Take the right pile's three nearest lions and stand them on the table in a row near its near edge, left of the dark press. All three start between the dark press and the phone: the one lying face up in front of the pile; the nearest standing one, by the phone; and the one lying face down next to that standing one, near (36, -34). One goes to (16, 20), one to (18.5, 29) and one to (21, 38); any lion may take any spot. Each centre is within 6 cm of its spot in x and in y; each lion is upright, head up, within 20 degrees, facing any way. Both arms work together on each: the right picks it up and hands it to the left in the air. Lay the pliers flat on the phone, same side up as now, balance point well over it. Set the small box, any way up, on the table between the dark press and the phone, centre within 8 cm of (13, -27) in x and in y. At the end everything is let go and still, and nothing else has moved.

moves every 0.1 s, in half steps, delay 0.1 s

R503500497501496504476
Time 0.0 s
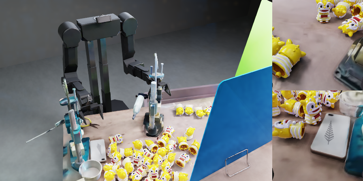C534 R440743530543535417412498453099e375741632 L545742584545536418412499452099e497741695

R507500495500492506476 L496502500
R513494484499484515488 L496502500
R517492477501476521500
R520488469500472523500
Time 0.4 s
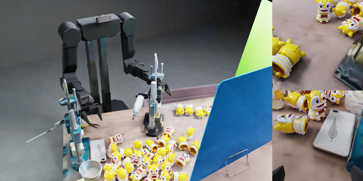C534 R441744530546541421416493447074e373740628 L545742584545536418412499452099e497741695

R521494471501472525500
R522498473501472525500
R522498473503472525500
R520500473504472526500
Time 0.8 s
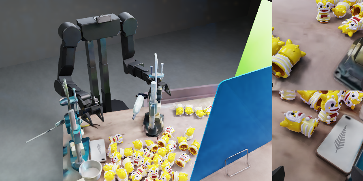C534 R446743525553551432430480431074e368736613 L545742584545536418412499452099e497741695

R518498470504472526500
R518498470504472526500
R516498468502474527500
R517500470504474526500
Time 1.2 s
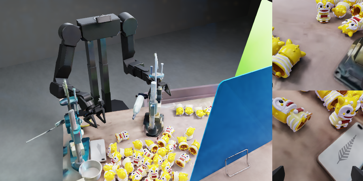C534 R450743521554564445451471418074e367730597 L545742584545536418412499452099e497741695

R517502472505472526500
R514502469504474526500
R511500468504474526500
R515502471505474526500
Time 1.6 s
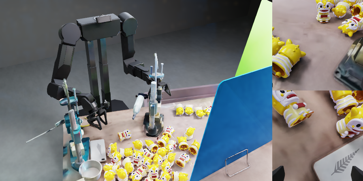C534 R455742518551575458475466409074e369722583 L545742584545536418412499452099e497741695

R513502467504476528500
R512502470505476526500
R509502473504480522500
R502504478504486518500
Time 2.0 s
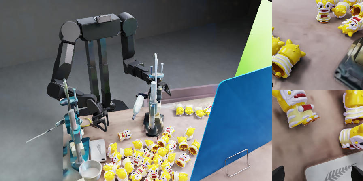C534 R459742513544585469499466406074e375713570 L545742584545536418412499452099e497741695

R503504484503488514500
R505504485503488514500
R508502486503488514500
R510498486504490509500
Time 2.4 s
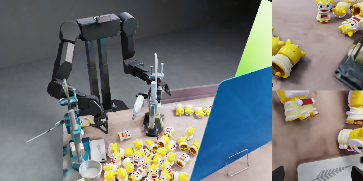C534 R459743510536589474512468406074e379707564 L545742584545536418412499452099e497741695

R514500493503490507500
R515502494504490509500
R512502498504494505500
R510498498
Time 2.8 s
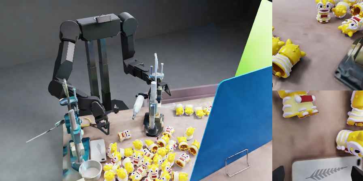C534 R460742509532592478520470407074e382703560 L545742584545536418412499452099e497741695

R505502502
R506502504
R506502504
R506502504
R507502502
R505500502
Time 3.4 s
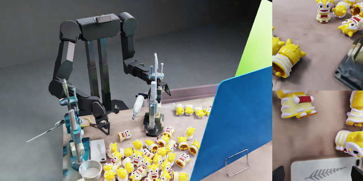C534 R460743508532592478520471406074e383702560 L545742584545536418412499452099e497741695

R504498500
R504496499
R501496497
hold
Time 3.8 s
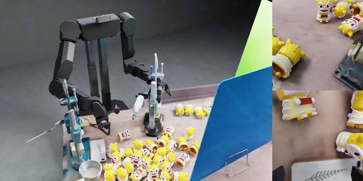C534 R461743508532592479520471406074e383702560 L545742584545536418412499452099e497741695

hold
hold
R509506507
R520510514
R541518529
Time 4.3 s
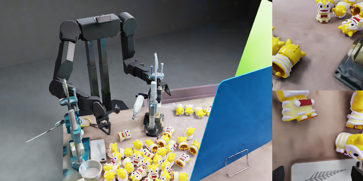C534 R462742509532592479520471406074e384702560 L545742584545536418412499452099e497741695

R551526539502496499500
R552534540
R544542537
R521538528
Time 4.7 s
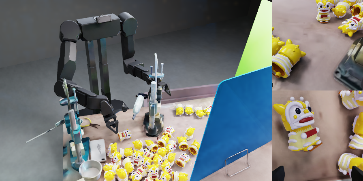C534 R472744513534591478521470407074e390704560 L545742584545536418412499452099e497741695

R508546516504500500496
R501552502
R500554506
R502540510
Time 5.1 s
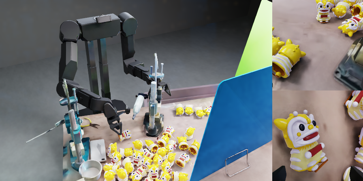C534 R476750514535591478521470407071e393706561 L545742584545536418412499452099e497741695

R500532506
R497530503
R499530503
R501526502
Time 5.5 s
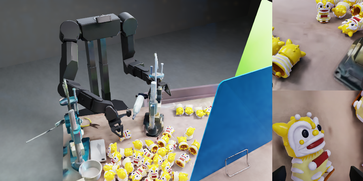C534 R477754514535591479521471407071e395706561 L545742584545536418412499452099e497741695

R499524503
R498520501
R498518501
R498514501
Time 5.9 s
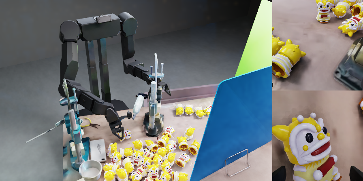C534 R478757515535592480521472407071e396706561 L545742584545536418412499452099e497741695

R498508501
R497506499
R500506500
R500506500
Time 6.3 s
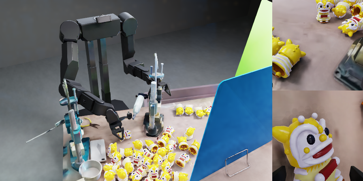C534 R478758515534592480521472406071e397706561 L545742584545536418412499452099e497741695

R500504500
R497502499500498500460
R497502499500500500460
R496502495499502503460
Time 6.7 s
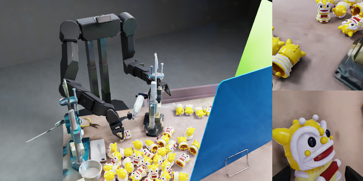C534 R479759515535592480522472407060e397706561 L545742584545536418412499452099e497741695

R497502497500500500460
R497502499500500500460
R496502500
hold
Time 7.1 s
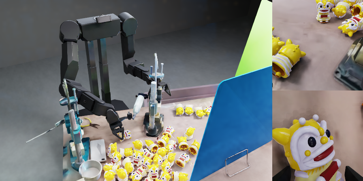C534 R478759515535592480522472407060e397706561 L545742584545536418412499452099e497741695

R497492503 L494498502500502504477
R494482507 L489494504498502507477
R494460517500500496460 L475484507494506513489
R497436525499498492460 L464478513493508520500
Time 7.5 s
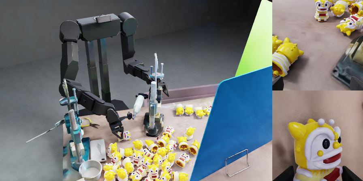C534 R478757515532593480522472406053e396707562 L543741584542537417412496453075e496741695

R491442538496498489460 L461478521493508522500
R486454548494500485460 L457476522492508524500
R489468566495498481490 L456472519492506524500
R492470569492496479490 L456472519492506524500
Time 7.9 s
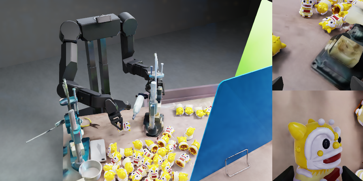C534 R477747523538590478520469407053e391711566 L535738587529540413411479460075e494741698

R493466571492496478490 L456472519490508525500
R492464569492496478490 L456474521492508524500
R492464569492496478490 L456476521492508524500
R492468569492498479490 L456472519490508525500
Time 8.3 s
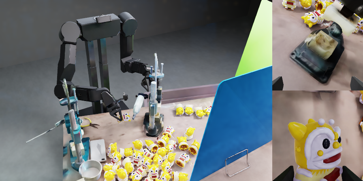C534 R477742534549584475518463409053e384718573 L528734589517540410413463467075e491741700

R498472569492498479490 L459476522492506524500
R504474569492498479490 L459476522493506526500
R512478570492498479490 L456476521493508526500e486496520
R521478573492496478490 L458474520492506524500e491494521
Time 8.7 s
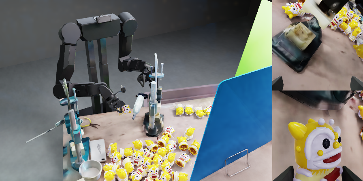C534 R478738548560574471513455412053e379725583 L518729593502536407422443476075e486740703

R528478581493496477490 L456478519495510521500
R529478583496496478490 L454478515494512524500
R531482582497494480490 L458484503494508524500
R531484572496494482490 L463494497494506519500
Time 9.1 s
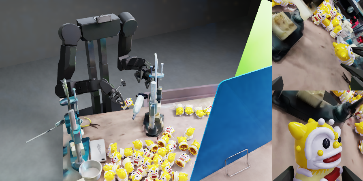C534 R482734559570564467506449414053e379731592 L511725595491532406432429483075e484740705

R526486557497496486490 L466496494494506517500e498498505
R521488545498496488490 L472504493497506516500e509498507
R519490540500496489490 L476510494500508511500
R516492537501498491490 L485512493501504508500
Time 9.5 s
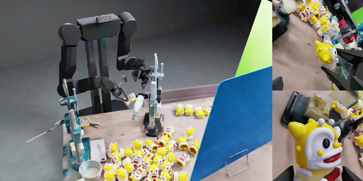C534 R487733566575557466504445416053e381734598 L505723593484526405439421489075e482740705

R515492533499498492490 L486514492501504508500
R512494532499496492490 L485510493499504509500e514500503
R507494525502498493490 L489508493500502506500e517498504
R505494526 L488510496503504503500
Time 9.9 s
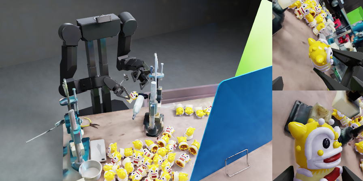C534 R490732570578553466502444417053e382735600 L502723592481523405444418491075e483740705

R510492526500498494490 L492508495502504506500
R511492528499498492490 L489508493500504506500
R505496526 L493510494
R501496521 L494508496e514498503
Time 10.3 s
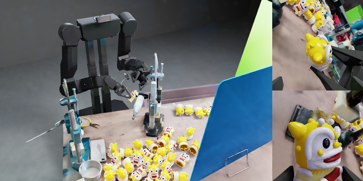C534 R492732572579551465500444417053e383736602 L501724591479524405446416491075e484740705

R501494515 L495504498e514498503
R500494513 L496506500
R500494513
R500496511
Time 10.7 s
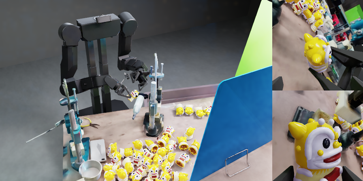C534 R492731573579551466500444417053e383736603 L500724591479523405446416492075e485740705

R500498506
hold
hold
hold
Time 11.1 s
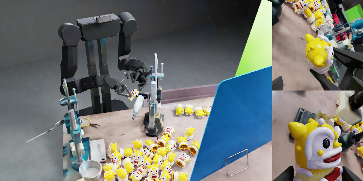C534 R492731574580550466500444417053e383737603 L500725591478523405446416491075e486740705

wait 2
L499500485504506500500
L498500471510510498500
L498492449511514494500
L497492448512516491500
L497496452512514493500
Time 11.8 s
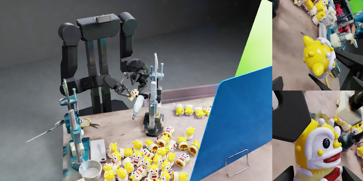C534 R492731574580550466500444417053e383737603 L499725585470531410446417489075e491741698

L501500474507506495500
L499502479501504497500
L497508480
L495506476503502497500
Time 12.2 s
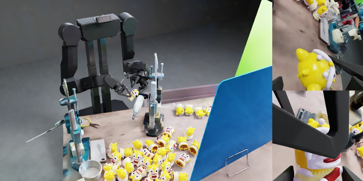C534 R492731574580550466500444417053e383737603 L498726580466536413444418488075e497742690

L496500478
L496498482500502500500
L496502484
L496502482
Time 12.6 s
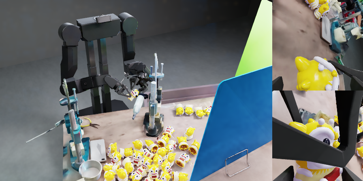C534 R492731574580550466500444417053e383737603 L498727577465538414442419487075e498742687

L492500484
L493496488
L494492489e503500490
L495492491e505500492
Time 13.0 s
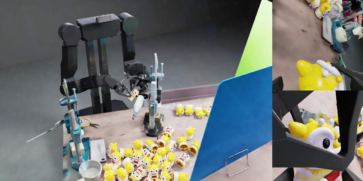C534 R492731574580550466500444417053e383737603 L497729575465538415443419487075e499742685

L497494493
L500494496
L500496496
L500496496499500498460
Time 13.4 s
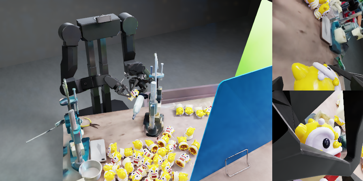C534 R492731574580550466500444417053e383737603 L497728574465538414443419487075e499742685

L500498496499500498460
L499498498500500500460
L497500499500500500460
L499498498500500500460
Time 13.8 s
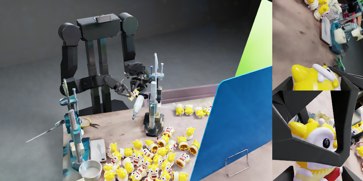C534 R492731574580550466500444417053e383737603 L497728574465538414443419487053e499742684

L497500499500500500460
hold
hold
R500500500500498500525
R500500500500498500525
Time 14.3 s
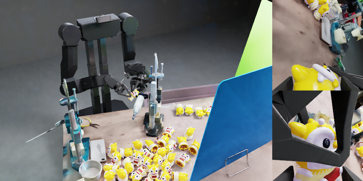C534 R492731574580550466499444417053e383737603 L497728574465538414443419488053e499742684

R494498500500500500522 L504502499
R487496500500500500505 L514506497
R471484507 L531512497501500497490
R457478510 L548518501
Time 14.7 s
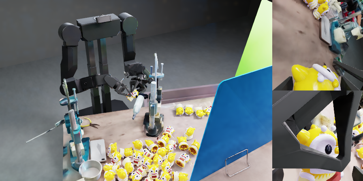C534 R492730575581549467500444417077e383737604 L496728573465538414442419488053e499742684

R447480494499506498500 L571516514505496492490
R445484480501510497500 L580514525508494488490
R452496464504512494500 L578504532506494487490
R458504452504512492500 L577500535505496485490
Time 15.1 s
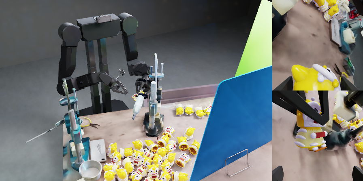C534 R484726576581548466497446416077e376736606 L507731576467543416437423485053e507740687

R460514445506514493500 L575498536505496485490
R459518443506516493500 L575496536505496485490
R461526442509516495500 L577496533505496485490
R459528443509516496500 L577498529505496485490
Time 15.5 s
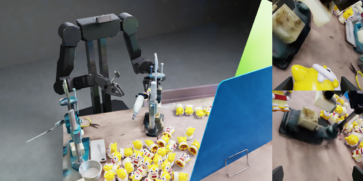C534 R479726569582542461485450415077e371736608 L521732582473550417430431481053e516736692

R460526438509516495500 L581500523506496487490
R459526441509516495500 L582502518506496487490
R456528440509516496500 L585504517506496487490
R459526441509514495500 L584504518508496486490
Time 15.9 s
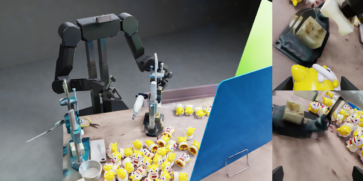C534 R474728560582538457474457414077e368735610 L534732586479555419424439478053e524732695

R458524439509516495500 L586506519508494486490
R457526442509516495500 L585502517506494487490
R459524441509516495500 L586506519508494486490
R460526438509516495500 L586504519508496486490
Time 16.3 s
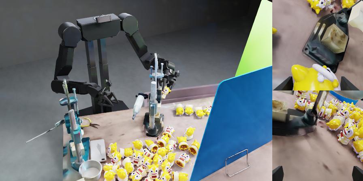C534 R469730552581534452465463414077e366735611 L547733588485560421419446475053e531728697

R465520436509516495500 L586502519508496486490
R467520435509516495500 L589502520508494486490
R470512432508516493500 L586502519506494487490
R474508431507516491500 L587504521506494487490
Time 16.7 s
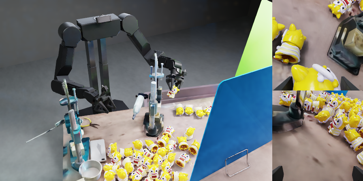C534 R464734542578533447455472415077e365735612 L563734591491565425414457472053e540722699

R476500426505516490500 L587504521508494486490
R479500427507516489500 L589502522507494485490
R480502429507516489500 L587500521507494485490
R481500432508516488500 L585504521508494486490
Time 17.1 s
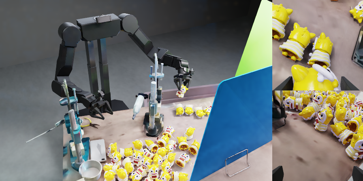C534 R460736533575531442447478418077e366735610 L576735593498568427411465470053e545717699

R480500430508516488500 L584504520506494487490
R480498430506516487500 L585506521508494486490
R480500430506516487500 L581508523510496488490
R481502432508516488500 L579506524508496488490
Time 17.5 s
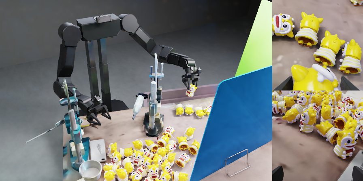C534 R457737523572529437438486423077e369735608 L591735596507570429409476466053e551711699

R487502432508516488500 L581506527508494486490e522476496
R494502434506514487500 L580512532508494486490
R505506440505512490500 L574512532507494489490
R507510446506510493500 L570508533508494488490
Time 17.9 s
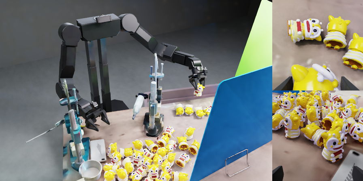C534 R455739512568526432430496428077e374735604 L607737600516573433407488464053e555706697

R509504456504506494500 L553504527505496492490
R507500461500504496500 L542504521504498494490
R506500464 L537506518504498494490
R507502467 L535502519502496495490
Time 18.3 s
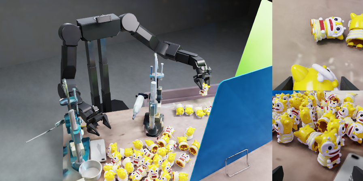C534 R457741506567526430428499430077e378735601 L616738604521574436407494463053e558702696

R507498472 L530500518
R506498476 L525500516503498497490
R506496481 L522498513
R507496480 L519496510503498497490
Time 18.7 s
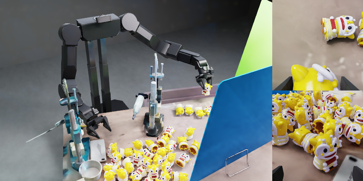C534 R458742503566526430427500431077e379734598 L620739606523574437407497462053e560700696

R509494479 L521498511
R511496479 L521496511500498496490
R511494483 L522496513
R508494486 L513498512
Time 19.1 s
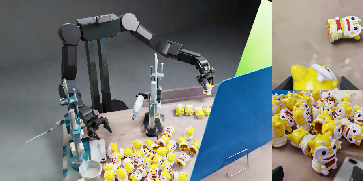C534 R459743501566526430427500431077e380733597 L622739606525574437408499462053e560699695

R505492490 L510496509
R504492488 L507494508
R504490488 L507494508
R504490488 L507494508
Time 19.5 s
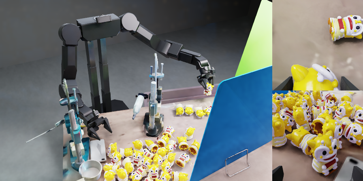C534 R459743501566526430427500431077e381733596 L623740607525574438408499462053e560699695

R504492492 L506496504
R501498497
hold
hold
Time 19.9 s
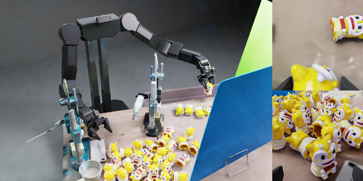C534 R459742499566525430427500431077e381733595 L624739607525574438408499461053e561698696

hold
R508506488 L502508499
R516512479500496500500 L503516497
R526520467503492501500 L502528493496498501490
R526524460501492502500 L498534488
R518526463501494504500 L493538488500498504490
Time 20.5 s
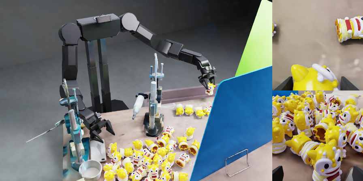C534 R464744495570524432430500428077e384731590 L626741608528572437408500460053e561698695

R510528471503496503500 L487538483
R504524477 L487534483
R501520480 L489530489
R504512483 L489526489497500503490
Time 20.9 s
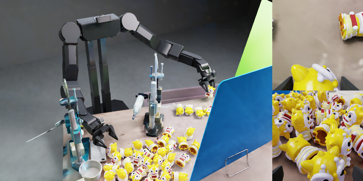C534 R468747491571525435432500426077e388727584 L626746607528573437409500459053e561699693

R506510487 L489522487
R509506490 L487526488
R510508492 L485526489
R508506493 L487522488
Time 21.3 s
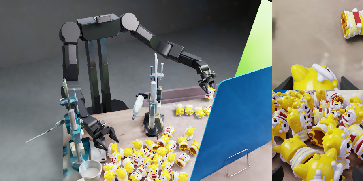C534 R469749488571525434432500427077e390725581 L627749607528572437409499459053e560700692

R504504494 L487518488
R503502497 L487514488
L486512486
L486512486
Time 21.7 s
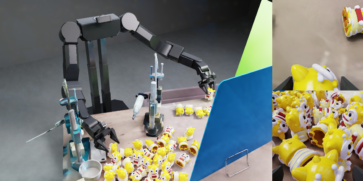C534 R470750487571526434432500427077e391725580 L627750608528572437409499458053e560700692

L486512486
L486510486
R501498497500498500460 L486510486499502503534
R501500497500498500460 L489508489499502503534
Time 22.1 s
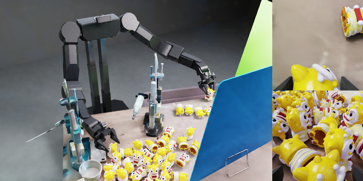C534 R470750487571526435433500426070e391724580 L626751607528572436409499459054e560700691

R499500496501500502460 L494504496501502502530
R495502498501500502460 L500502500500500500509
R497500499500500500460
R497500499500500500460
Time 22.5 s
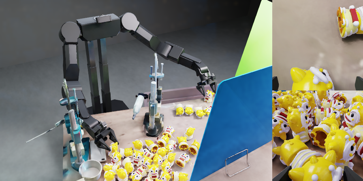C534 R471750487572526435433500426057e391724579 L625751606527572436409498459086e560701691

hold
R495500498
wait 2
R496490506 L498492507
R493480511 L496480512
R485458523 L495450521
R475448537497500497490 L492432535
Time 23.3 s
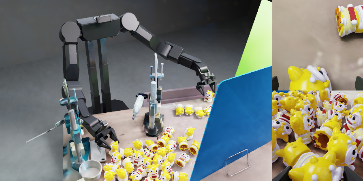C534 R472747488572527436434500425057e390725580 L624751606525573437409497460086e560701692

R466452547492494495490 L495418544500502494500
R464456548491490493490 L491412538497506493500
R469472526495494498490 L490440519497506493500
R476482533492490496490 L474454516499510492500
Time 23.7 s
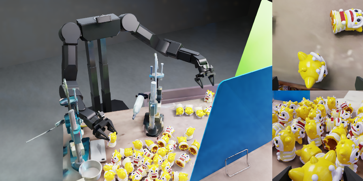C534 R469739496576524439438500422057e384728586 L622739612525573436408498461086e559699702

R479482546491484493490 L455456517499516492500
R470492556492482495490 L440456516500522487500
R471496558492480495490 L436456507497524486500
R483492558489480493490 L426466496497528486500
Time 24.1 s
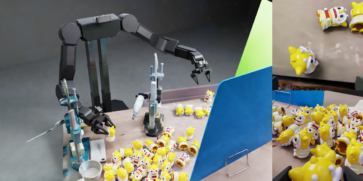C534 R467736504583518447446498416057e378729589 L615734615523572435405501468086e557698708

R491492557489480493490 L423476493498528488500
R505502564490478495490 L424478492500526487500
R509508563490478497490 L426478491499524485500
R513512563490478497490 L426478491499526485500
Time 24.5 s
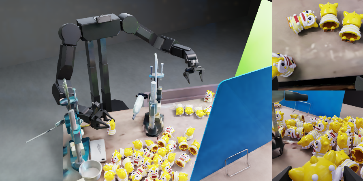C534 R467733515592507461461494408057e372729591 L598731613515570430401508487086e555698714

R512512562490478495490 L422480491500528487500
R513512563492478496490 L424482490500526487500
R511514562493480498490 L422484491500526487500
R511512564490478497490 L420486492500526487500
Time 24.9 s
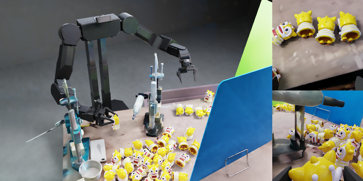C534 R471734526597500475475488404057e371728591 L585728610509568427401516503086e554698717

R513512563490478495490 L417488490498526488500
R512512562492478495490 L413490490498528490500
R513510563492478496490 L411492491501528491500
R514508561490478497490 L412492488500528489491
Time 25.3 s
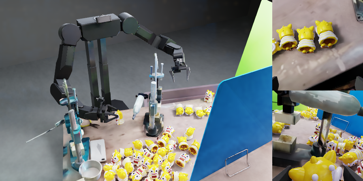C534 R475734537599494489488483402057e371728591 L573726608504567426404523516086e553698718

R514500561490478495490 L412490486498528490491
R519494557490478495490 L411488484496526491495
R521486556489476493490 L412486482496528491500
R524480553489476493490 L411482480496528491500
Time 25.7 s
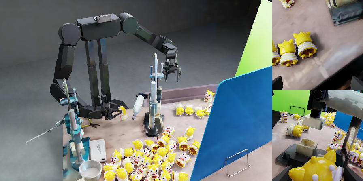C534 R479735548599490505502477403057e371728590 L559726606496567426410530532076e553699718

R526472548486478492490 L421476476496526489500
R528470551486478492490 L416474476495528491500
R529474555488476492490 L417476478494528489500
R529472555488476490490 L417478478494526489500
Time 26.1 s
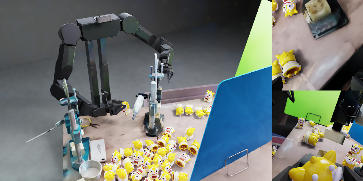C534 R484733559597487523518469407057e374726587 L542724602487568428421536549076e554701712

R534472556490476491490 L415478479495526491500
R535472559490476491490 L415476479495528491500
R535472559489476489490 L418476480496528489500
R536474557489476489490 L423480478494526489500
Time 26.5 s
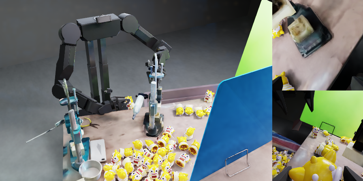C534 R489730569591485539531462413057e378725583 L528723598480569431433541561076e554704705

R535478549490478491490 L430484477493524492500
R529480536493484492490 L449490485496518495500
R523486528494488496490 L462492484496514495500
R520492525494490496490 L470496483496512495500
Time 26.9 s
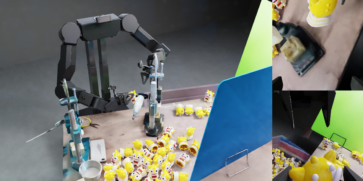C534 R494727577584483551540455420057e384724580 L517722595474570433444545569076e554708696

R521490522496492495490 L470498483497510497500
R518492519499492496490 L479500484499508496500
R514494514499494496490 L485500489499508498500
R512498508497496499490 L492500490
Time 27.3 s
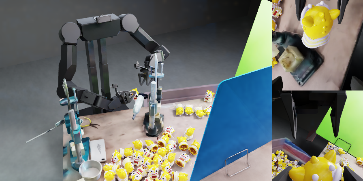C534 R496726581581483556543453423057e387723579 L512723593472570434449547572076e554709692

R511496511497496499490 L494502489499502498500
R513494512497494499490 L489502489499504498500
R514492514499494496490 L487500488497506499500
R512494510 L492500490
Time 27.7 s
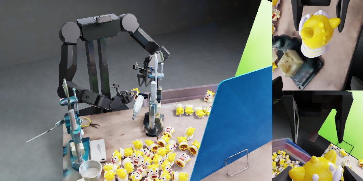C534 R497726582580483558545451425057e388723578 L510724591471570435452548573076e553710689

R507498508 L498498494
R506500504 L499496496
R506498504 L500496496
R506498504 L500496496
R504498505 L499496498
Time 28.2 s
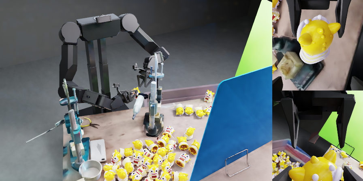C534 R498725583579483559545451426057e389723577 L510724590470570435453548574076e553711688

R503498503 L499496498
hold
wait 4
L495508491500502500500
L491518482498504501500
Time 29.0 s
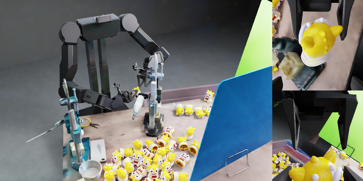C534 R499725583578483560545451426057e390723578 L510724590470570435453549574076e553711687

L488530468
L490536467501502502500
L489532470
L498520484
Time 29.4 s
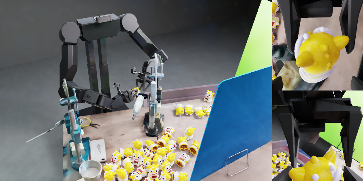C534 R499725583578483560545451426057e390723578 L507728584468568434456550574076e550714683

L498518488500500500500
L499518485
L495518487
L496516489
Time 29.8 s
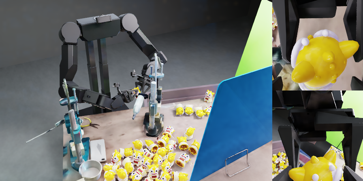C534 R499725583578483560545451426057e390723578 L506732581468568434456551574076e548716681

L498512490
L498514490
L498514490
L500510494
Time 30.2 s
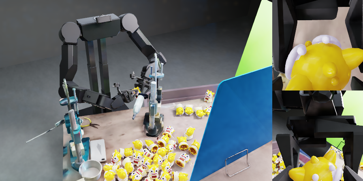C534 R499725583578483560545451426057e390723578 L505734579468568434456550574076e547718679

L502506495
L503504497
L501504497
L502504499
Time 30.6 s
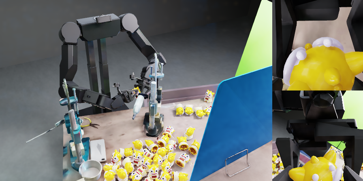C534 R499725583578483560545451426057e390723578 L504735578467568434455550574076e546718678

L502504499
L504504499
L502504499500500500460
L502504499500500500460
L502502499500500500460
L502502499500500500460
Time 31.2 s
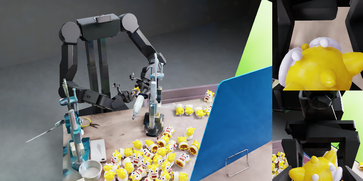C534 R499725583579482559545450426057e390723577 L504735578467568435456550574057e546718678

L502502499500500500460
L502502499500500500460
R500500500500498500522
R498500501500498500522
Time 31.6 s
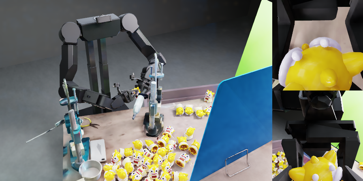C534 R499725583579483559545450426057e390723577 L504735578467568435456550574057e546718678

R495502498500500500519 L506500504
R491506493 L507496508
R473510478 L528496517499496503490
R455514466499502503500 L547498527499492503490
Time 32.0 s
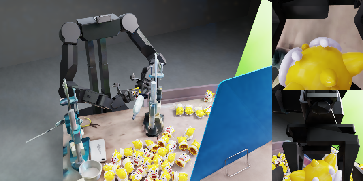C534 R498724583577481561545450426077e389722577 L505735578467568434456550574057e546718679

R441526445492510514500 L570506533500484504490
R437526436490514519500 L569518536500480511490
R437514436486518520500 L568524532499478513490
R443506438482522522500 L573526530499476513490
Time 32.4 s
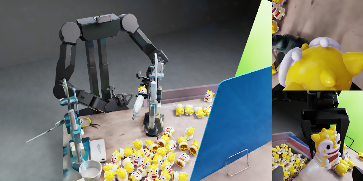C534 R490729575582492557546451426077e381719575 L515735581469563429445550568057e548716687

R440502442482522522500 L580526530500474513490
R437506445485524523500 L580526530500474513490
R435512447486524525500 L577522529500476513490
R434516450486522525500 L577522529500476513490
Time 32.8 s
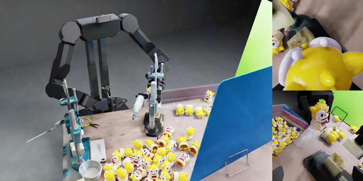C534 R480730562590514542543449425077e371715574 L529738583476558422430546555057e547715696

R438510449484522525500 L577518529499474515490
R437510447484524525500 L577520529499474515490
R445510446485522523500 L577520529499476513490
R454512445486522525500 L577518529499476515490
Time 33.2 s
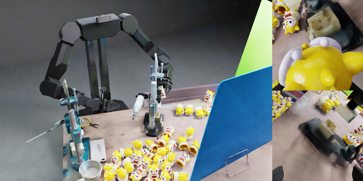C534 R471733551591535524540448425077e363713575 L543739586483553417418540541057e546715702

R472508436484522525500 L577518529499476515490
R486500428483522523500 L580520530500474513490
R495494419482524522500 L578520531499474513490
R500492415484524521500 L575518529499476513490
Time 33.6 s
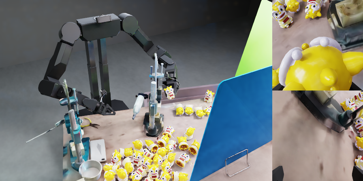C534 R466736538583555504539447425077e363711573 L557741588492548413409532526057e545715705

R505502423487522522500 L575520529499476515490
R505502423486522520500 L577516529497474516490
R503504422485524523500 L578516531499474515490
R501508423486524525500 L573518530497476516490
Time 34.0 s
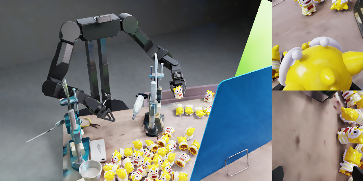C534 R466737523571568484536444425077e370709569 L571743591502545411403523509057e545715706

R504508426485522523500 L571518531497476514490
R504510426486522525500 L574516532497474514490
R510518434489520523500 L570510532495476515490
R518520444492516518500 L563510530497478514490
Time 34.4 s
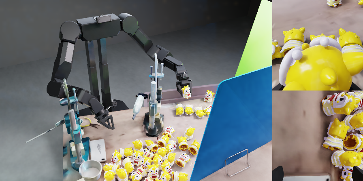C534 R466737509556576466535442427077e377707564 L583745595511544411401514495057e544715706

R514518463496510512500 L544508522497484510490
R508520471498506507500 L536502516496488508490
R506520470500504504500 L532498511494488507490
R508518476 L533494509496488506490
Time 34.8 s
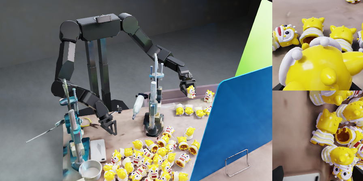C534 R470739500546578458534440427077e385705561 L592748600517544412402506484057e544715707

R507514478501504504500 L526494505496492506490
R504512483 L520492503495494504490
R502512489 L517494504495494504490
R502510489 L515494505495494504490
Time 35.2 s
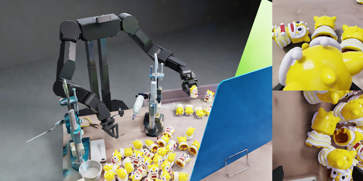C534 R472741496545579457534441427077e389702559 L597749602521544413403503478057e544715706

R503508486 L516492503495494504490
R504508483 L516492503497494503490
R501508487 L515492501496494501490
R497508493 L509490501
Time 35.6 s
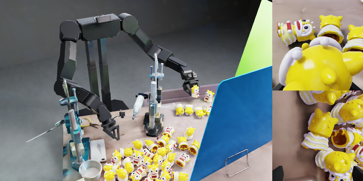C534 R473742494545579457534441426077e391701558 L600749603524544413403502474057e544715706

R497508497 L504492500
R497504499 L502492499
R497504499 L502492499
L502492499
R497502499 L501494497
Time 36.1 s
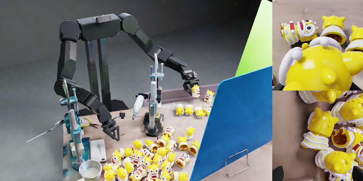C534 R473743493544579458534441426077e392700557 L600749603525544413404501473057e544715706

L499496498
hold
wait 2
R505512492497500503486 L501508497
R510524488497498503486 L502516495
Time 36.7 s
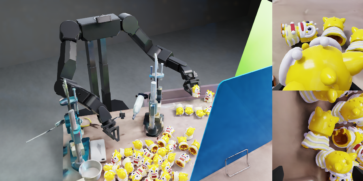C534 R473743493544579457534441427073e392700557 L601748603525542413404501473057e544715706

R520540486500498504492 L502532493
R519546482498498507500 L502540495504502499490
R516542485500500506500 L498544494
R510536486 L501542497
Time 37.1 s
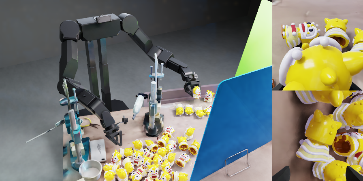C534 R477750489543579455537440429062e398698556 L602751601525540412404501473057e545716704

R507530489 L500536500
R505524492501500502500 L500532500
R505518492 L498528501
R504514492 L497524499
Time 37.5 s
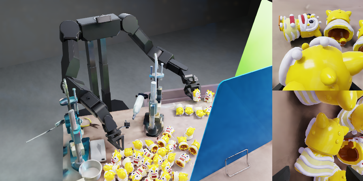C534 R479755487542579455537440429062e403696555 L602756601525541412404501472057e545716702

R504512494 L498524501
R505512496 L496526500
R505510496 L496524500
R504508499 L496518500
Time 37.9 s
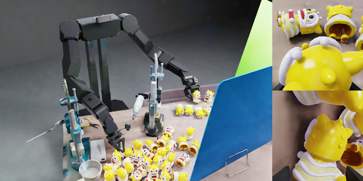C534 R480757486542579455537440429062e406695555 L603758601526541412404501472057e545716701

R501504497 L496514501
L498510501
L496512501
R504498500 L496510501
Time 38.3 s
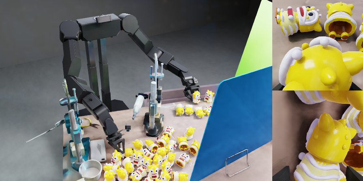C534 R480758486541579456537441429062e407694555 L602760601525541412404500472057e545716700

R504498500 L496510501
R504500500500500500460 L496512501504502499530
R502500499501500502460 L496512501504502499530
R500500500501500502460 L498508501503502501526
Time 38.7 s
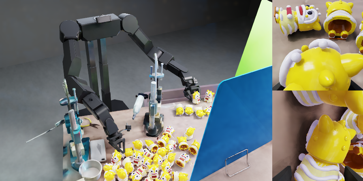C534 R480758486541579455537441429058e408694555 L602760601525541413404501473069e545716700

R502500499500500500460 L500504500502500499507
R500502500500500500460
hold
hold
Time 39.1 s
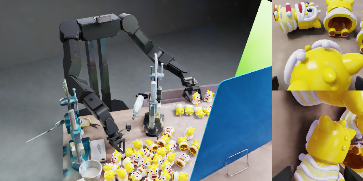C534 R480758485541579455537441429058e408694555 L602761601525542413404501473086e545716700

hold
R498492507 L496492506
R494484513 L494482513
R487464528 L491458527
R474454538 L490448548
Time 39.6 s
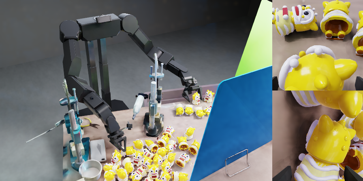C534 R482755487540580455539441429058e406695555 L601759601524542413404501474086e545716701

R467460542498498490490 L492438559
R476462545499496485490 L498426556
R485474533500498489490 L496442536
R483480534499498485490 L483450530499504498500
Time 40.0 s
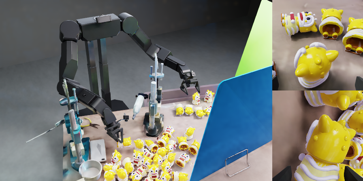C534 R478749495543579456538440429058e396700557 L598751609524543413404500473086e542715711

R481482546501498480490 L470450533499504503500
R470490556502496482490 L457452533499506503500
R470492556502496482490 L446454522498506505500
R477482553500498478490 L436460507496508506500
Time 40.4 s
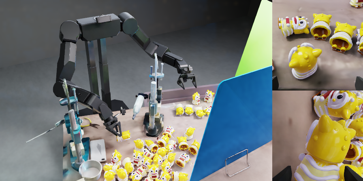C534 R476745505553574458533437429058e387708563 L591743614520543412403496476086e539713719

R479482553500498478490 L429466499494508507500
R483488558501496480490 L425478494495508510500
R487488556501496480490 L420482492494508513500
R491486557501496480490 L424482492495506510500
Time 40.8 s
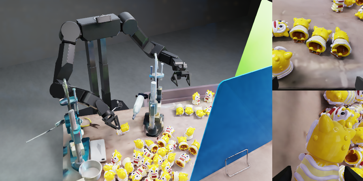C534 R475743515564566461525434430058e379714570 L579737613514542410402490480086e535715723

R489486557501496480490 L424482490495508510500
R489488557501496480490 L419482490495508510500
R488490558502496482490 L422484491495508510500
R490490559504496482490 L415484489494510513500
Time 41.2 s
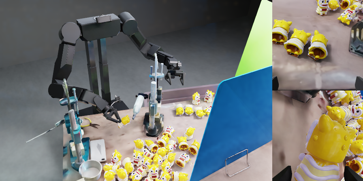C534 R476740525573558463519431430058e374719576 L568734611509541409403484483086e530717724

R489488557501496480490 L419488490498508511500
R489488557501498480490 L420484492496508512500
R488490560502498482490 L417482490494510513500
R492492559502496482490 L418488492496508512490
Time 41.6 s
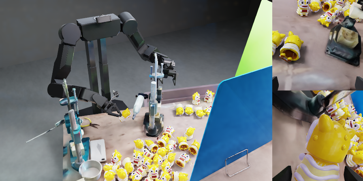C534 R478738536581548466511430429058e370723584 L554731607502538408404476488086e525721724

R497490559502496482490 L419486490496508512490
R503494559502496482490 L417486489496510512495
R508496561501496480490 L419484488496510512500
R514500565503496480490 L421484489497508514500
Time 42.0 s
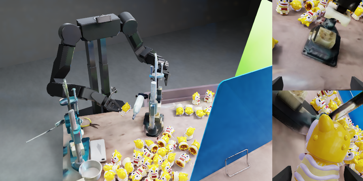C534 R478737547588536469503430429058e366727593 L538728604494536407406468494075e519725722

R515500569504494482490 L419482488497508514500
R516502571504494482490 L419482488496508512500
R517500568504494482490 L420480487493508511500
R518502570506494481490 L423482488493508511500
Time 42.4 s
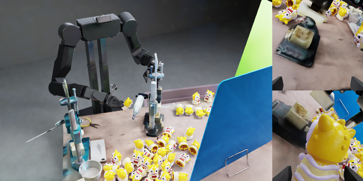C534 R481736556592524470496430429058e366731600 L526726601487534407408460498075e514729719

R517500568504494482490 L425484488496508512500
R521500562504494483490 L430486484498508511500
R523496555505494485490 L441488479496506508500
R517498539504496488490 L459490483496504506500
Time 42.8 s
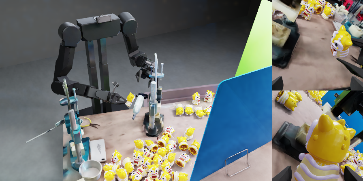C534 R487735568596511475489432427058e368735607 L510725597479531407412452504075e507733715

R510502533504498492490 L471488481496504506500
R508508527504498494490 L478492481495504504500
R509508529504498494490 L480494480
R507510523503500497490 L485502484499502503500
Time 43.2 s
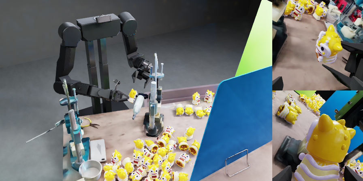C534 R490733572597504477485433427058e371736610 L504723594475528407414449508075e504735712

R504510522505498496490 L490504485
R500512517 L496506489501500504500
R499512515 L494504489
R502510516504500499490 L493504488500500504500
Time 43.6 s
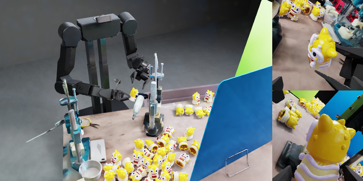C534 R492732574598501478484434427058e373737611 L502723592474527407415448509075e503736709

R503510520505500496490 L491504486
R500512517 L494506489
R497516514 L498504494
R495514508 L503504497
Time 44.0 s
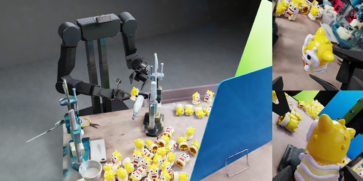C534 R493732576598499478483435426058e374738613 L500724590473526407416447509075e502737708

R495512508 L503502497
R495510508 L503504497
R495510508
R496508506
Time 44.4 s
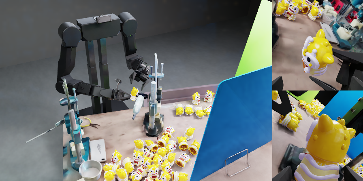C534 R493733576597500478483435426058e373738613 L500724590473526407416447509075e502737707

R499502503
hold
hold
L498502488
L495504476
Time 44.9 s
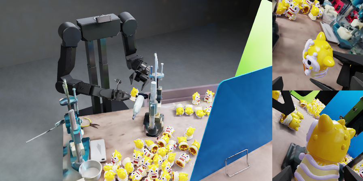C534 R493733577597500478483436425058e373738614 L500724589474526407416447509075e502737706

L490506463499502503500
L490508461
L491510465
L493508477
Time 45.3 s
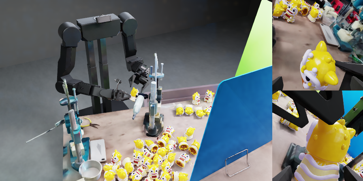C534 R493734577597500478483436425058e373738614 L499725583473526407416446510075e502739700

L494506483
L494508485
L494506483
L494506485
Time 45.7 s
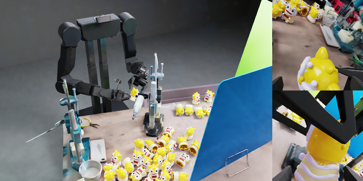C534 R493734577597500478483436425058e373738614 L498726579473526407416446510075e502740697

L496504489
L496504489
L496504489
L497502493
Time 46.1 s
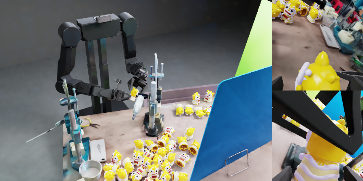C534 R493734577597500478483436425058e373738614 L497727576473526407416446510075e501740694

L499502496
hold
hold
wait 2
L497500499500500500460
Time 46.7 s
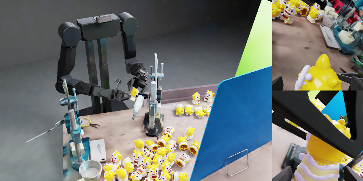C534 R493734577597500478483436425058e373738614 L497727575473526407416446510075e501740693

L497502499500500500460
L499500498500500500460
L500500500500500500460
L500500500500500500460
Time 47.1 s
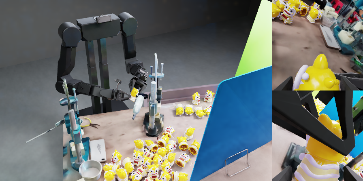C534 R493734577597501478483436425057e373738614 L497727575473526407416446510052e501740693

L500502500500500500460
R500500500500498500521
R500500500500498500521
R494500500498500501519 L504502499
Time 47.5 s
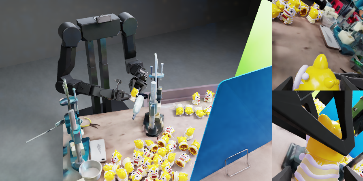C534 R493733577598500478483436425066e373738614 L497727575473526407416446509052e501740693

R489500500 L510498498
R470502505 L530498500
R452500508 L548500501500498496490
R434506501504502505500 L569506513505496490490
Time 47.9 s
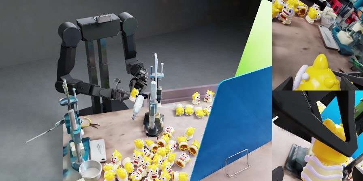C534 R492733578598500478483436425077e372738615 L497727574472525407417445511052e502740692

R427506489507506508500 L579510522508494486490
R431502477511510513485 L581510529509494484490
R434504471517512517485 L578508531509494484490
R436500466515512518492 L578506532509494484490
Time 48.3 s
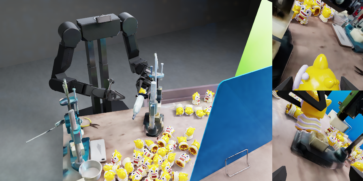C534 R479736577596509474484443419065e361734618 L510729578477532408413452505052e510738696

R435500464516512520500 L577504533507494485490
R437502464518514519500 L577506529507492485490
R437502464518514519500 L576512527509492484490
R438504466518512519500 L577516522511494485490
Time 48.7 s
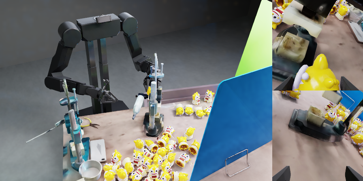C534 R468738571591527468483455412061e354731618 L523731583484538409408460500052e518734700

R435504464516512520500 L582516518511494483490
R437504464517512522500 L587512514508492482490
R438504466519512521500 L585512515509492484490
R439502463518512519500 L583514516509494484490
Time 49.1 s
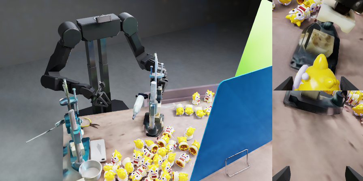C534 R456741566583545467480468407061e348728617 L537734585491545411405469494052e525730702

R438500461516512520500 L587512514508492482490
R438500459516512520500 L588512518511492483490
R439498457516514520500 L582510520509492484490
R440500454514514520500 L584508524509492484490
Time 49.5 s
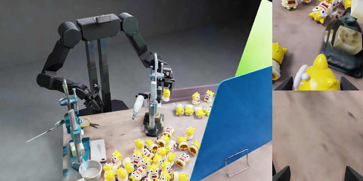C534 R445744562573562470476482405061e343723614 L550738587499551414403479489052e531726703

R443498451515512518500 L581506527510494486490
R442500447515514518500 L581504529511494483490
R444500448511514519500 L574500528509492484490
R459496460507508514500 L557498521504494488490
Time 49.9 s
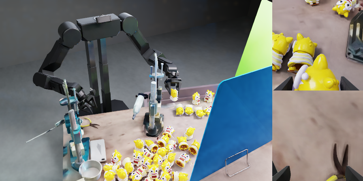C534 R434746557561575475470493405061e339719610 L563740592507556417402489485052e536722705

R469494463506506511500 L545498517503496490490
R469494463505508509500 L543498518505496492490
R471494464503508507500 L542494516505496492490
R474494469503506507500 L537492514503498490490
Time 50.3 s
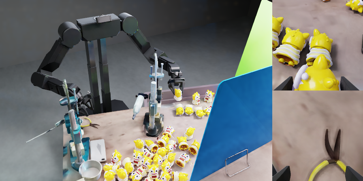C534 R429747554555581479466498406061e338717607 L570742594511558419402494482052e539720706

R479492472500504506500 L533492513502498493490
R483490472500504504500 L528494513502496495490
R483490472500504504500 L528492511502498493490
R481490471500504504500 L528490511502498493490
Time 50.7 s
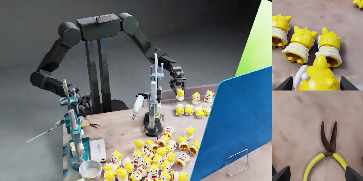C534 R427748553552583481465500406061e337716606 L573742595513558420402496481052e540719706

R479490472500506506500 L533492513504496492490
R483490472500504504500 L526490512502498495490
R492486478 L518488508
R491488476 L517488506
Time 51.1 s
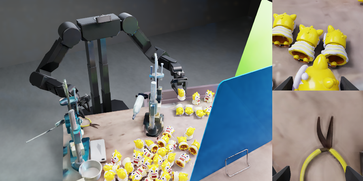C534 R425748552550585482463502407061e337715605 L575743596515559421402498481052e541718707

R492488479 L515488505
R492488479 L515488505
R492488479 L515488505
R494492483 L512490504
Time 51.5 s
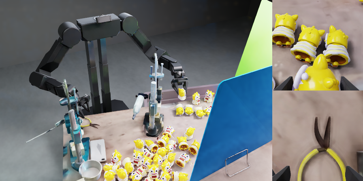C534 R424748551550585481463502407061e337715605 L576743596515559421402499481052e541718707

R497496493 L505494502
hold
hold
hold
R507508495498500501484 L500506500
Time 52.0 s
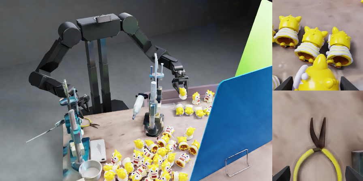C534 R424747549549585480462501407061e336714604 L577741597516559421402500480052e542717707

R516518492500500500484 L501512497
R533538490500500500492 L500524496
R545552494 L500530494
R540544509506498498500 L497524493
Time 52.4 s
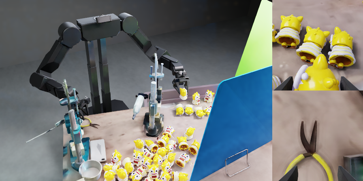C534 R426750545548585478461498408044e339716602 L579742597516558420402500480052e542717707

R530538506 L493528492500500500490
R528536500 L489528489
R535536502 L488532490
R526526507 L486526490
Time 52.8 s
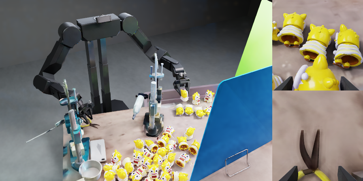C534 R430756544549585478461499408044e344719601 L580746596518558420402501479052e542717706

R521524509 L488524492
R520522507 L486524492
R522524509 L486528492
R522522509 L486528492
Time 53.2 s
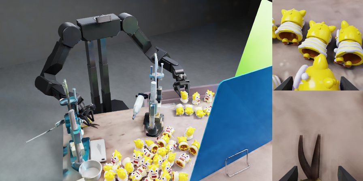C534 R432759543549585479461499408044e346720600 L580748596518558420402501479052e541718706

R519518510 L486524492
R519518510 L486522492
R519518510 L484520491
R519516510 L486518492
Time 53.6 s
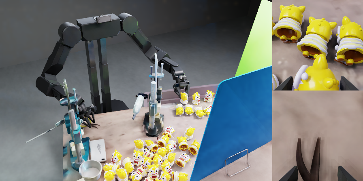C534 R433761543549585479461499408044e347721600 L580751596518558420402501479052e541718706

R518512513 L484516491
R515510511 L486514492
R515508511 L486512490
R515508511 L486512492
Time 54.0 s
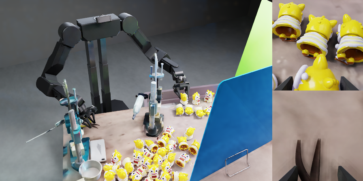C534 R433762542549585479461499408044e348721600 L580752596518558420402501479052e541718705

R512506508 L486510490
R506504504500498500460 L484512491500502500535
R503502501500500500460 L489508493500502500535
R503502501500500500470 L495504498501502502530
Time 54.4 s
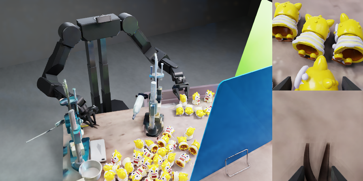C534 R435763544549585480462500407029e349722600 L579753595517558420402501479056e540719705

R503502501500500500485 L500502500500500500510
R501502502503500501485
R501502502502500499485
hold
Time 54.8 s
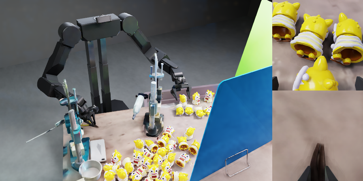C534 R436763544549585480462499407015e349722600 L579753595517558420402500480086e540719704

hold
R499502503
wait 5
R502490499 L496490508
R504480499 L495480515
R512456493498502501490 L493448528
R518434485 L492428546
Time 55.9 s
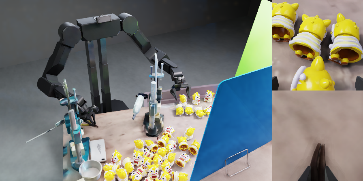C534 R435763544547586481461501408015e350723600 L577752595516559421402500480086e540719706

R532428471493510494490 L500416551
R531436456492520495490 L500414545498502494500
R527456469492514495490 L496436529
R523466459492520496490 L498454522
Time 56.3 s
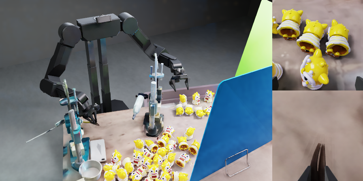C534 R439755541545586478453502412015e355724597 L576739604516559421402499480086e540716714

R519470442493532498490 L498462522
R531466435493536494490e555514475 L501472519
R527472434496538495490e556510473 L502482512
R521480437496536501490 L500490506
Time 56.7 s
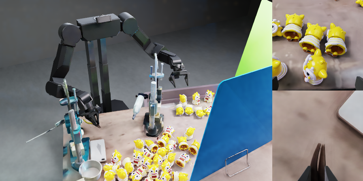C534 R443752530540585466433501426015e364728595 L576735606516558420402500480086e540714717

R530482444497534499490 L500490506
R530484444497534499490 L502492506
R521486441497536499490 L503496503
R515492439497536499490
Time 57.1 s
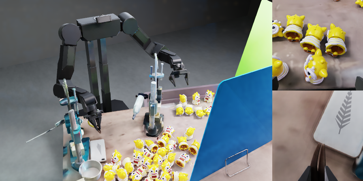C534 R446750519528585456416500446015e376730591 L576733607516558420402501480086e540713718

R511496438498536501490e556490466
R508500435500532500490e550484462
R506498430498528501490
R506502430498520501490
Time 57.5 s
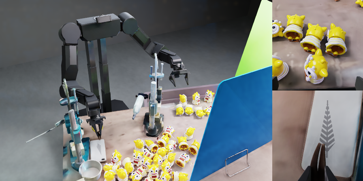C534 R448751508517585451405500469015e387728586 L576733607516558420402501480086e540713718

R505504428498510501490
R494504427500508500490
R494504438
R496502456
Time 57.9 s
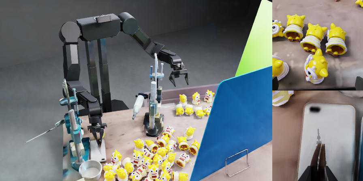C534 R449753495512585449403499475015e394724579 L576733607516558420402501480086e541713718

R498506467
R500506470
R500502472
R499496475
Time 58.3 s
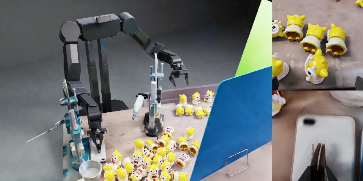C534 R449757490512586450403499476015e396721575 L576733607516558420402501480086e541713718

R500496478
R501496480
R502498482
R501494485
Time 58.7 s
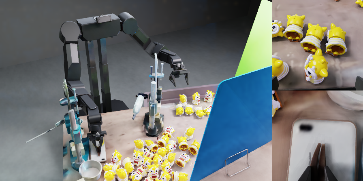C534 R449759488512586450403499476015e397720574 L576733607516558420402501480086e541713718

R500494487
R498496490
R499496492
R498494494
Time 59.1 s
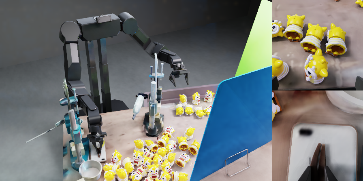C534 R450760486512585449403499476015e398719573 L576733607516558420402501480086e541713718

R499494496
R499494496
R498494494
R498494494
R499496496
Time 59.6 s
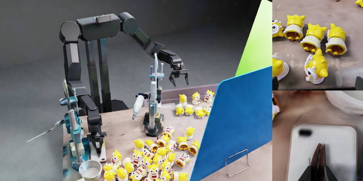C534 R450760486512585449403499476015e398719573 L576733607516558420402501480086e541713718

R500494496
R501496497
R501496497
R501496497
R501496497
R501496497
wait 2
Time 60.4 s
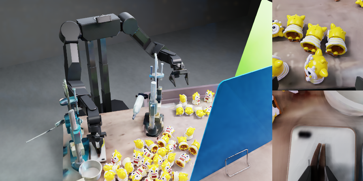C534 R449759486512585449403500476015e398719573 L576733607516558420402501480086e541713718

hold
R498500501500500500525
R500500500500500500525
R500494504500500500521
R501488508
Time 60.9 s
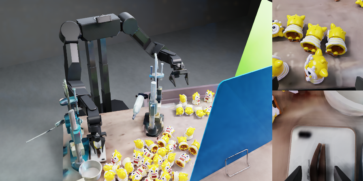C534 R449759486512585449403500476037e398719573 L576733607516558420402501480086e541713718

R504468522
R505454537
R504454552494492500500
R499466566494486502500
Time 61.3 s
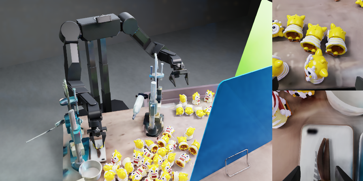C534 R451751489514585450403502477038e397720574 L576733607516558420402501480086e541713718

R493482577495480504540
R484486572494478502540
R481490574494476502526
R485494578494474500507
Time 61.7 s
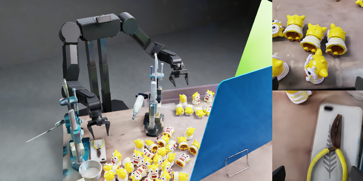C534 R452746503521584451406503465075e390726581 L576733607516558420402501480086e541713718

R485494578494474500500
R480496578496474501500
R464498565496474501500
R447502552497476503500
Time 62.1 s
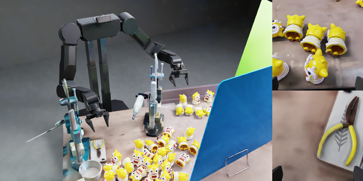C534 R451744515530583453413504450079e381729588 L576733607516558420402501480086e541713718

R424508537495478504500e392476519
R416506527494478502500e387466517
R407510524496478508500
R416510527497478503500
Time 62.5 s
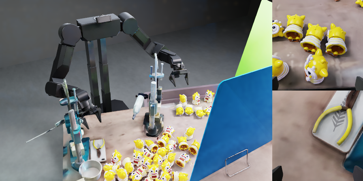C534 R441744522540581457424503435079e363725591 L576733607516558420402501480086e541713718

R416510525497478503500
R410512527498478505500
R411510525498478505500
R412512527498478505500
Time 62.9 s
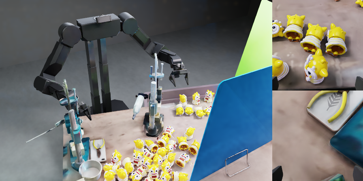C534 R426744527550579464438503421079e344717596 L576733607516558420402501480086e541713718

R415514523498480507500
R420518521501484508500
R435520516502490506500
R445518514502492506500
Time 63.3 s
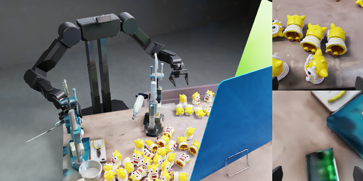C534 R414744531555578469451500413079e332707600 L576733607516558420402501480086e541713718

R452518514502490506500
R454516513502492506500
R457516510503496507500
R464514511505496507500
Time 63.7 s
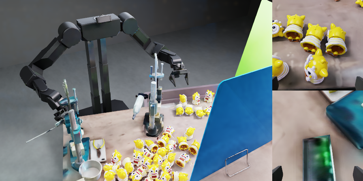C534 R408744532557577472457499410079e327702601 L576733607516558420402501480086e541713718

R469512509504496505500
R469512508502498506500
R469514509502496506500
R468514512502496506500
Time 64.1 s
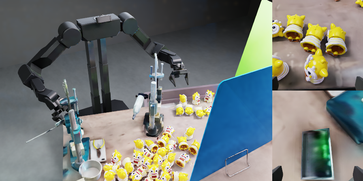C534 R405745533558577475460500408079e325699601 L576733607516558420402501480086e541713718

R469514508502498506500
R476514509502498506500
R481514507502500506500
R483512506502500506500
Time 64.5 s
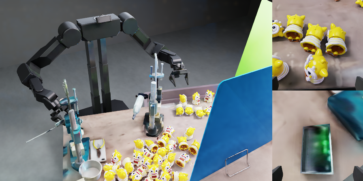C534 R403745533559577475462500408079e324698602 L576733607516558420402501480086e541713718

R484512508502500506500
R483512506503500507500
R489508504
R494504502
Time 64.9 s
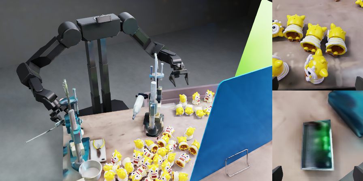C534 R401746534558578476462500408079e323697602 L576733607516558420402501480086e541713718

R497504503
R500504504
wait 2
R508514499500500500495
R518526496500500500495
R531540491
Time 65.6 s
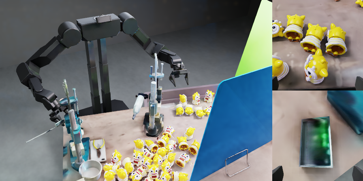C534 R400748534555580476462499408076e323697602 L576733607516558420402501480086e541713718

R546540487
R544532486500500494500
R536526489
R531522486
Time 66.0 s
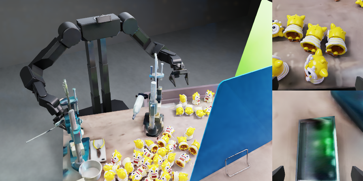C534 R405756533555580477462499408074e328703600 L576733607516558420402501480086e541713718

R533516490
R529512491
R527508492
R526506490
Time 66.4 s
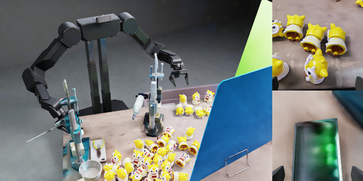C534 R407760532555580477461500408074e331705599 L576733607516558420402501480086e541713718

R529506491
R527506492
R525502493
R521500494
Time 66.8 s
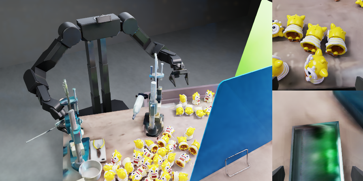C534 R408762531555580477461500408074e332707598 L576733607516558420402501480086e541713718

R521496494
R521496494
R521496494
R519496495
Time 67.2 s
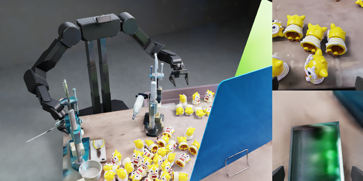C534 R409762531555580476461500408074e333707598 L576733607516558420402501480086e541713718

R516496496499498496460
R507500497499500498460
R503500497500500500460
R503502501500500500460
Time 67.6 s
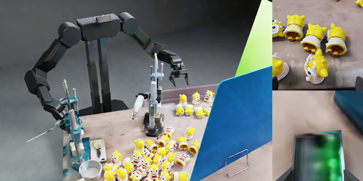C534 R411762530557579476462500407049e334708598 L576733607516558420402501480086e541713718

R502500499500500500460
R503500501500500500460
R505490502
R508480504
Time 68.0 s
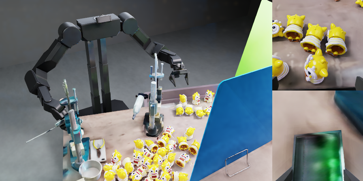C534 R411762530557579476462500408049e334708598 L576733607516558420402501480086e541713718

R518462508
R530442512
R549444518496500495490
R558454517496504495490
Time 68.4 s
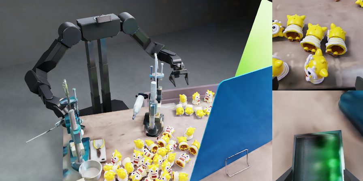C534 R414757532554581477460500408049e335709598 L576733607516558420402501480086e541713718

R572470522496504495490
R578478520496504495490
R579486524496504495490
R578490526496506495490
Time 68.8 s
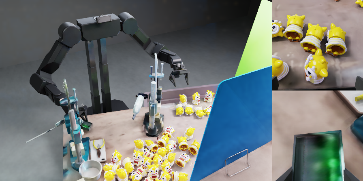C534 R426754535553580473454500411049e341716599 L576733607516558420402501480086e541713718

R576490527499506496490
R578488526499504496490
R577484522498504494490
R575488523498506494490
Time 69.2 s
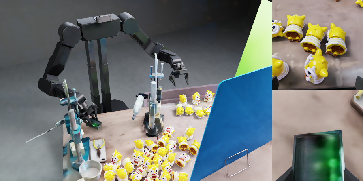C534 R438755539551580470449500414049e350723600 L576733607516558420402501480086e541713718

R573490524497506497490
R576490525499506496490
R575488523499506496490
R572488522499506496490
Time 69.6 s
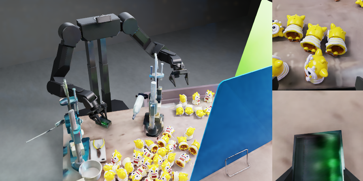C534 R453756543549580465443500418049e364731602 L576733607516558420402501480086e541713718

R546490515
R538496511499502496490
R532504505
R537504512501502497490
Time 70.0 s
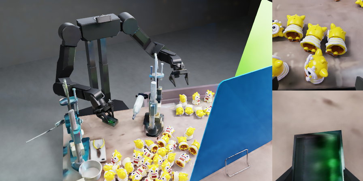C534 R461755545549579463440499420049e372734603 L576733607516558420402501480086e541713718

R529510508
R517514500
R515514501
R515510501
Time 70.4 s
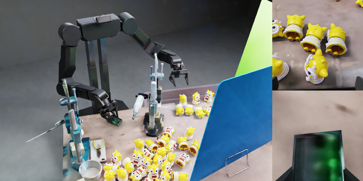C534 R468758547549579463440500420049e377736604 L576733607516558420402501480086e541713718

R511510500
R508510499
R507512497
R506508500
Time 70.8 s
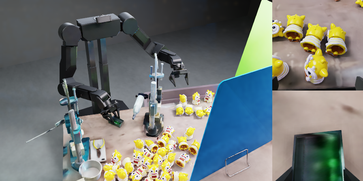C534 R470760548549579463440500420049e379736604 L576733607516558420402501480086e541713718

R502506499
R499504498
R499504498
hold
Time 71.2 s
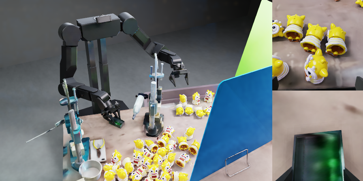C534 R471761548549579463440500420049e380736604 L576733607516558420402501480086e541713718

hold
hold
hold
R499498498500502500528
R499498498500500500528
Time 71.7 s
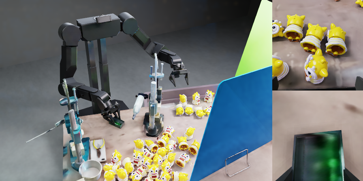C534 R471761548549579463439500420050e380736604 L576733607516558420402501480086e541713718

R497492503500500500524
R493486503500500500506
R483462513
R471440519
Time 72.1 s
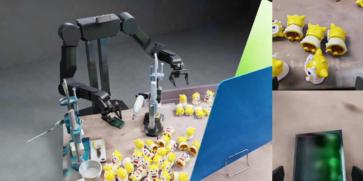C534 R470761548548579463439500421075e380736604 L576733607516558420402501480086e541713718

R464424524
R449426523
R455444521
R467460515
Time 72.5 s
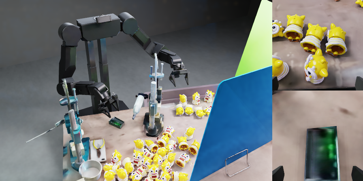C534 R466746552549579463440500420075e377736605 L576733607516558420402501480086e541713718

R478484508
R480498503
R480506503
R480506503
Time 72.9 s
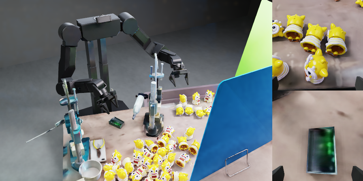C534 R465742554550578462440500420075e376736605 L576733607516558420402501480086e541713718

R480506503
R486506503
R494502502
hold
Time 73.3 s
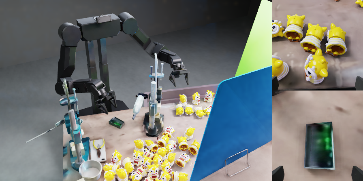C534 R463743554549578463440500420075e374736605 L576733607516558420402501480086e541713718

hold
hold
hold
hold
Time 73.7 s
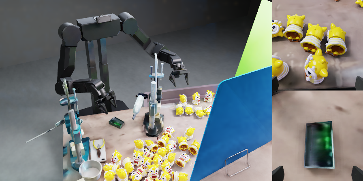C534 R463743554549578463440500420075e374736606 L576733607516558420402501480086e541713718

hold
hold
hold
hold
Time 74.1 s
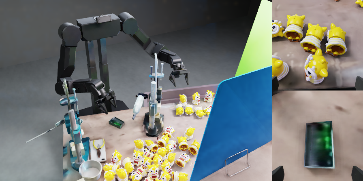C534 R463743554549578463440500420075e374736606 L576733607516558420402501480086e541713718

hold
hold
hold
hold
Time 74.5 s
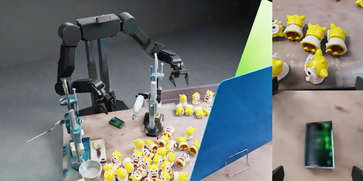C534 R463743554549578463440500420075e374736606 L576733607516558420402501480086e541713718

done
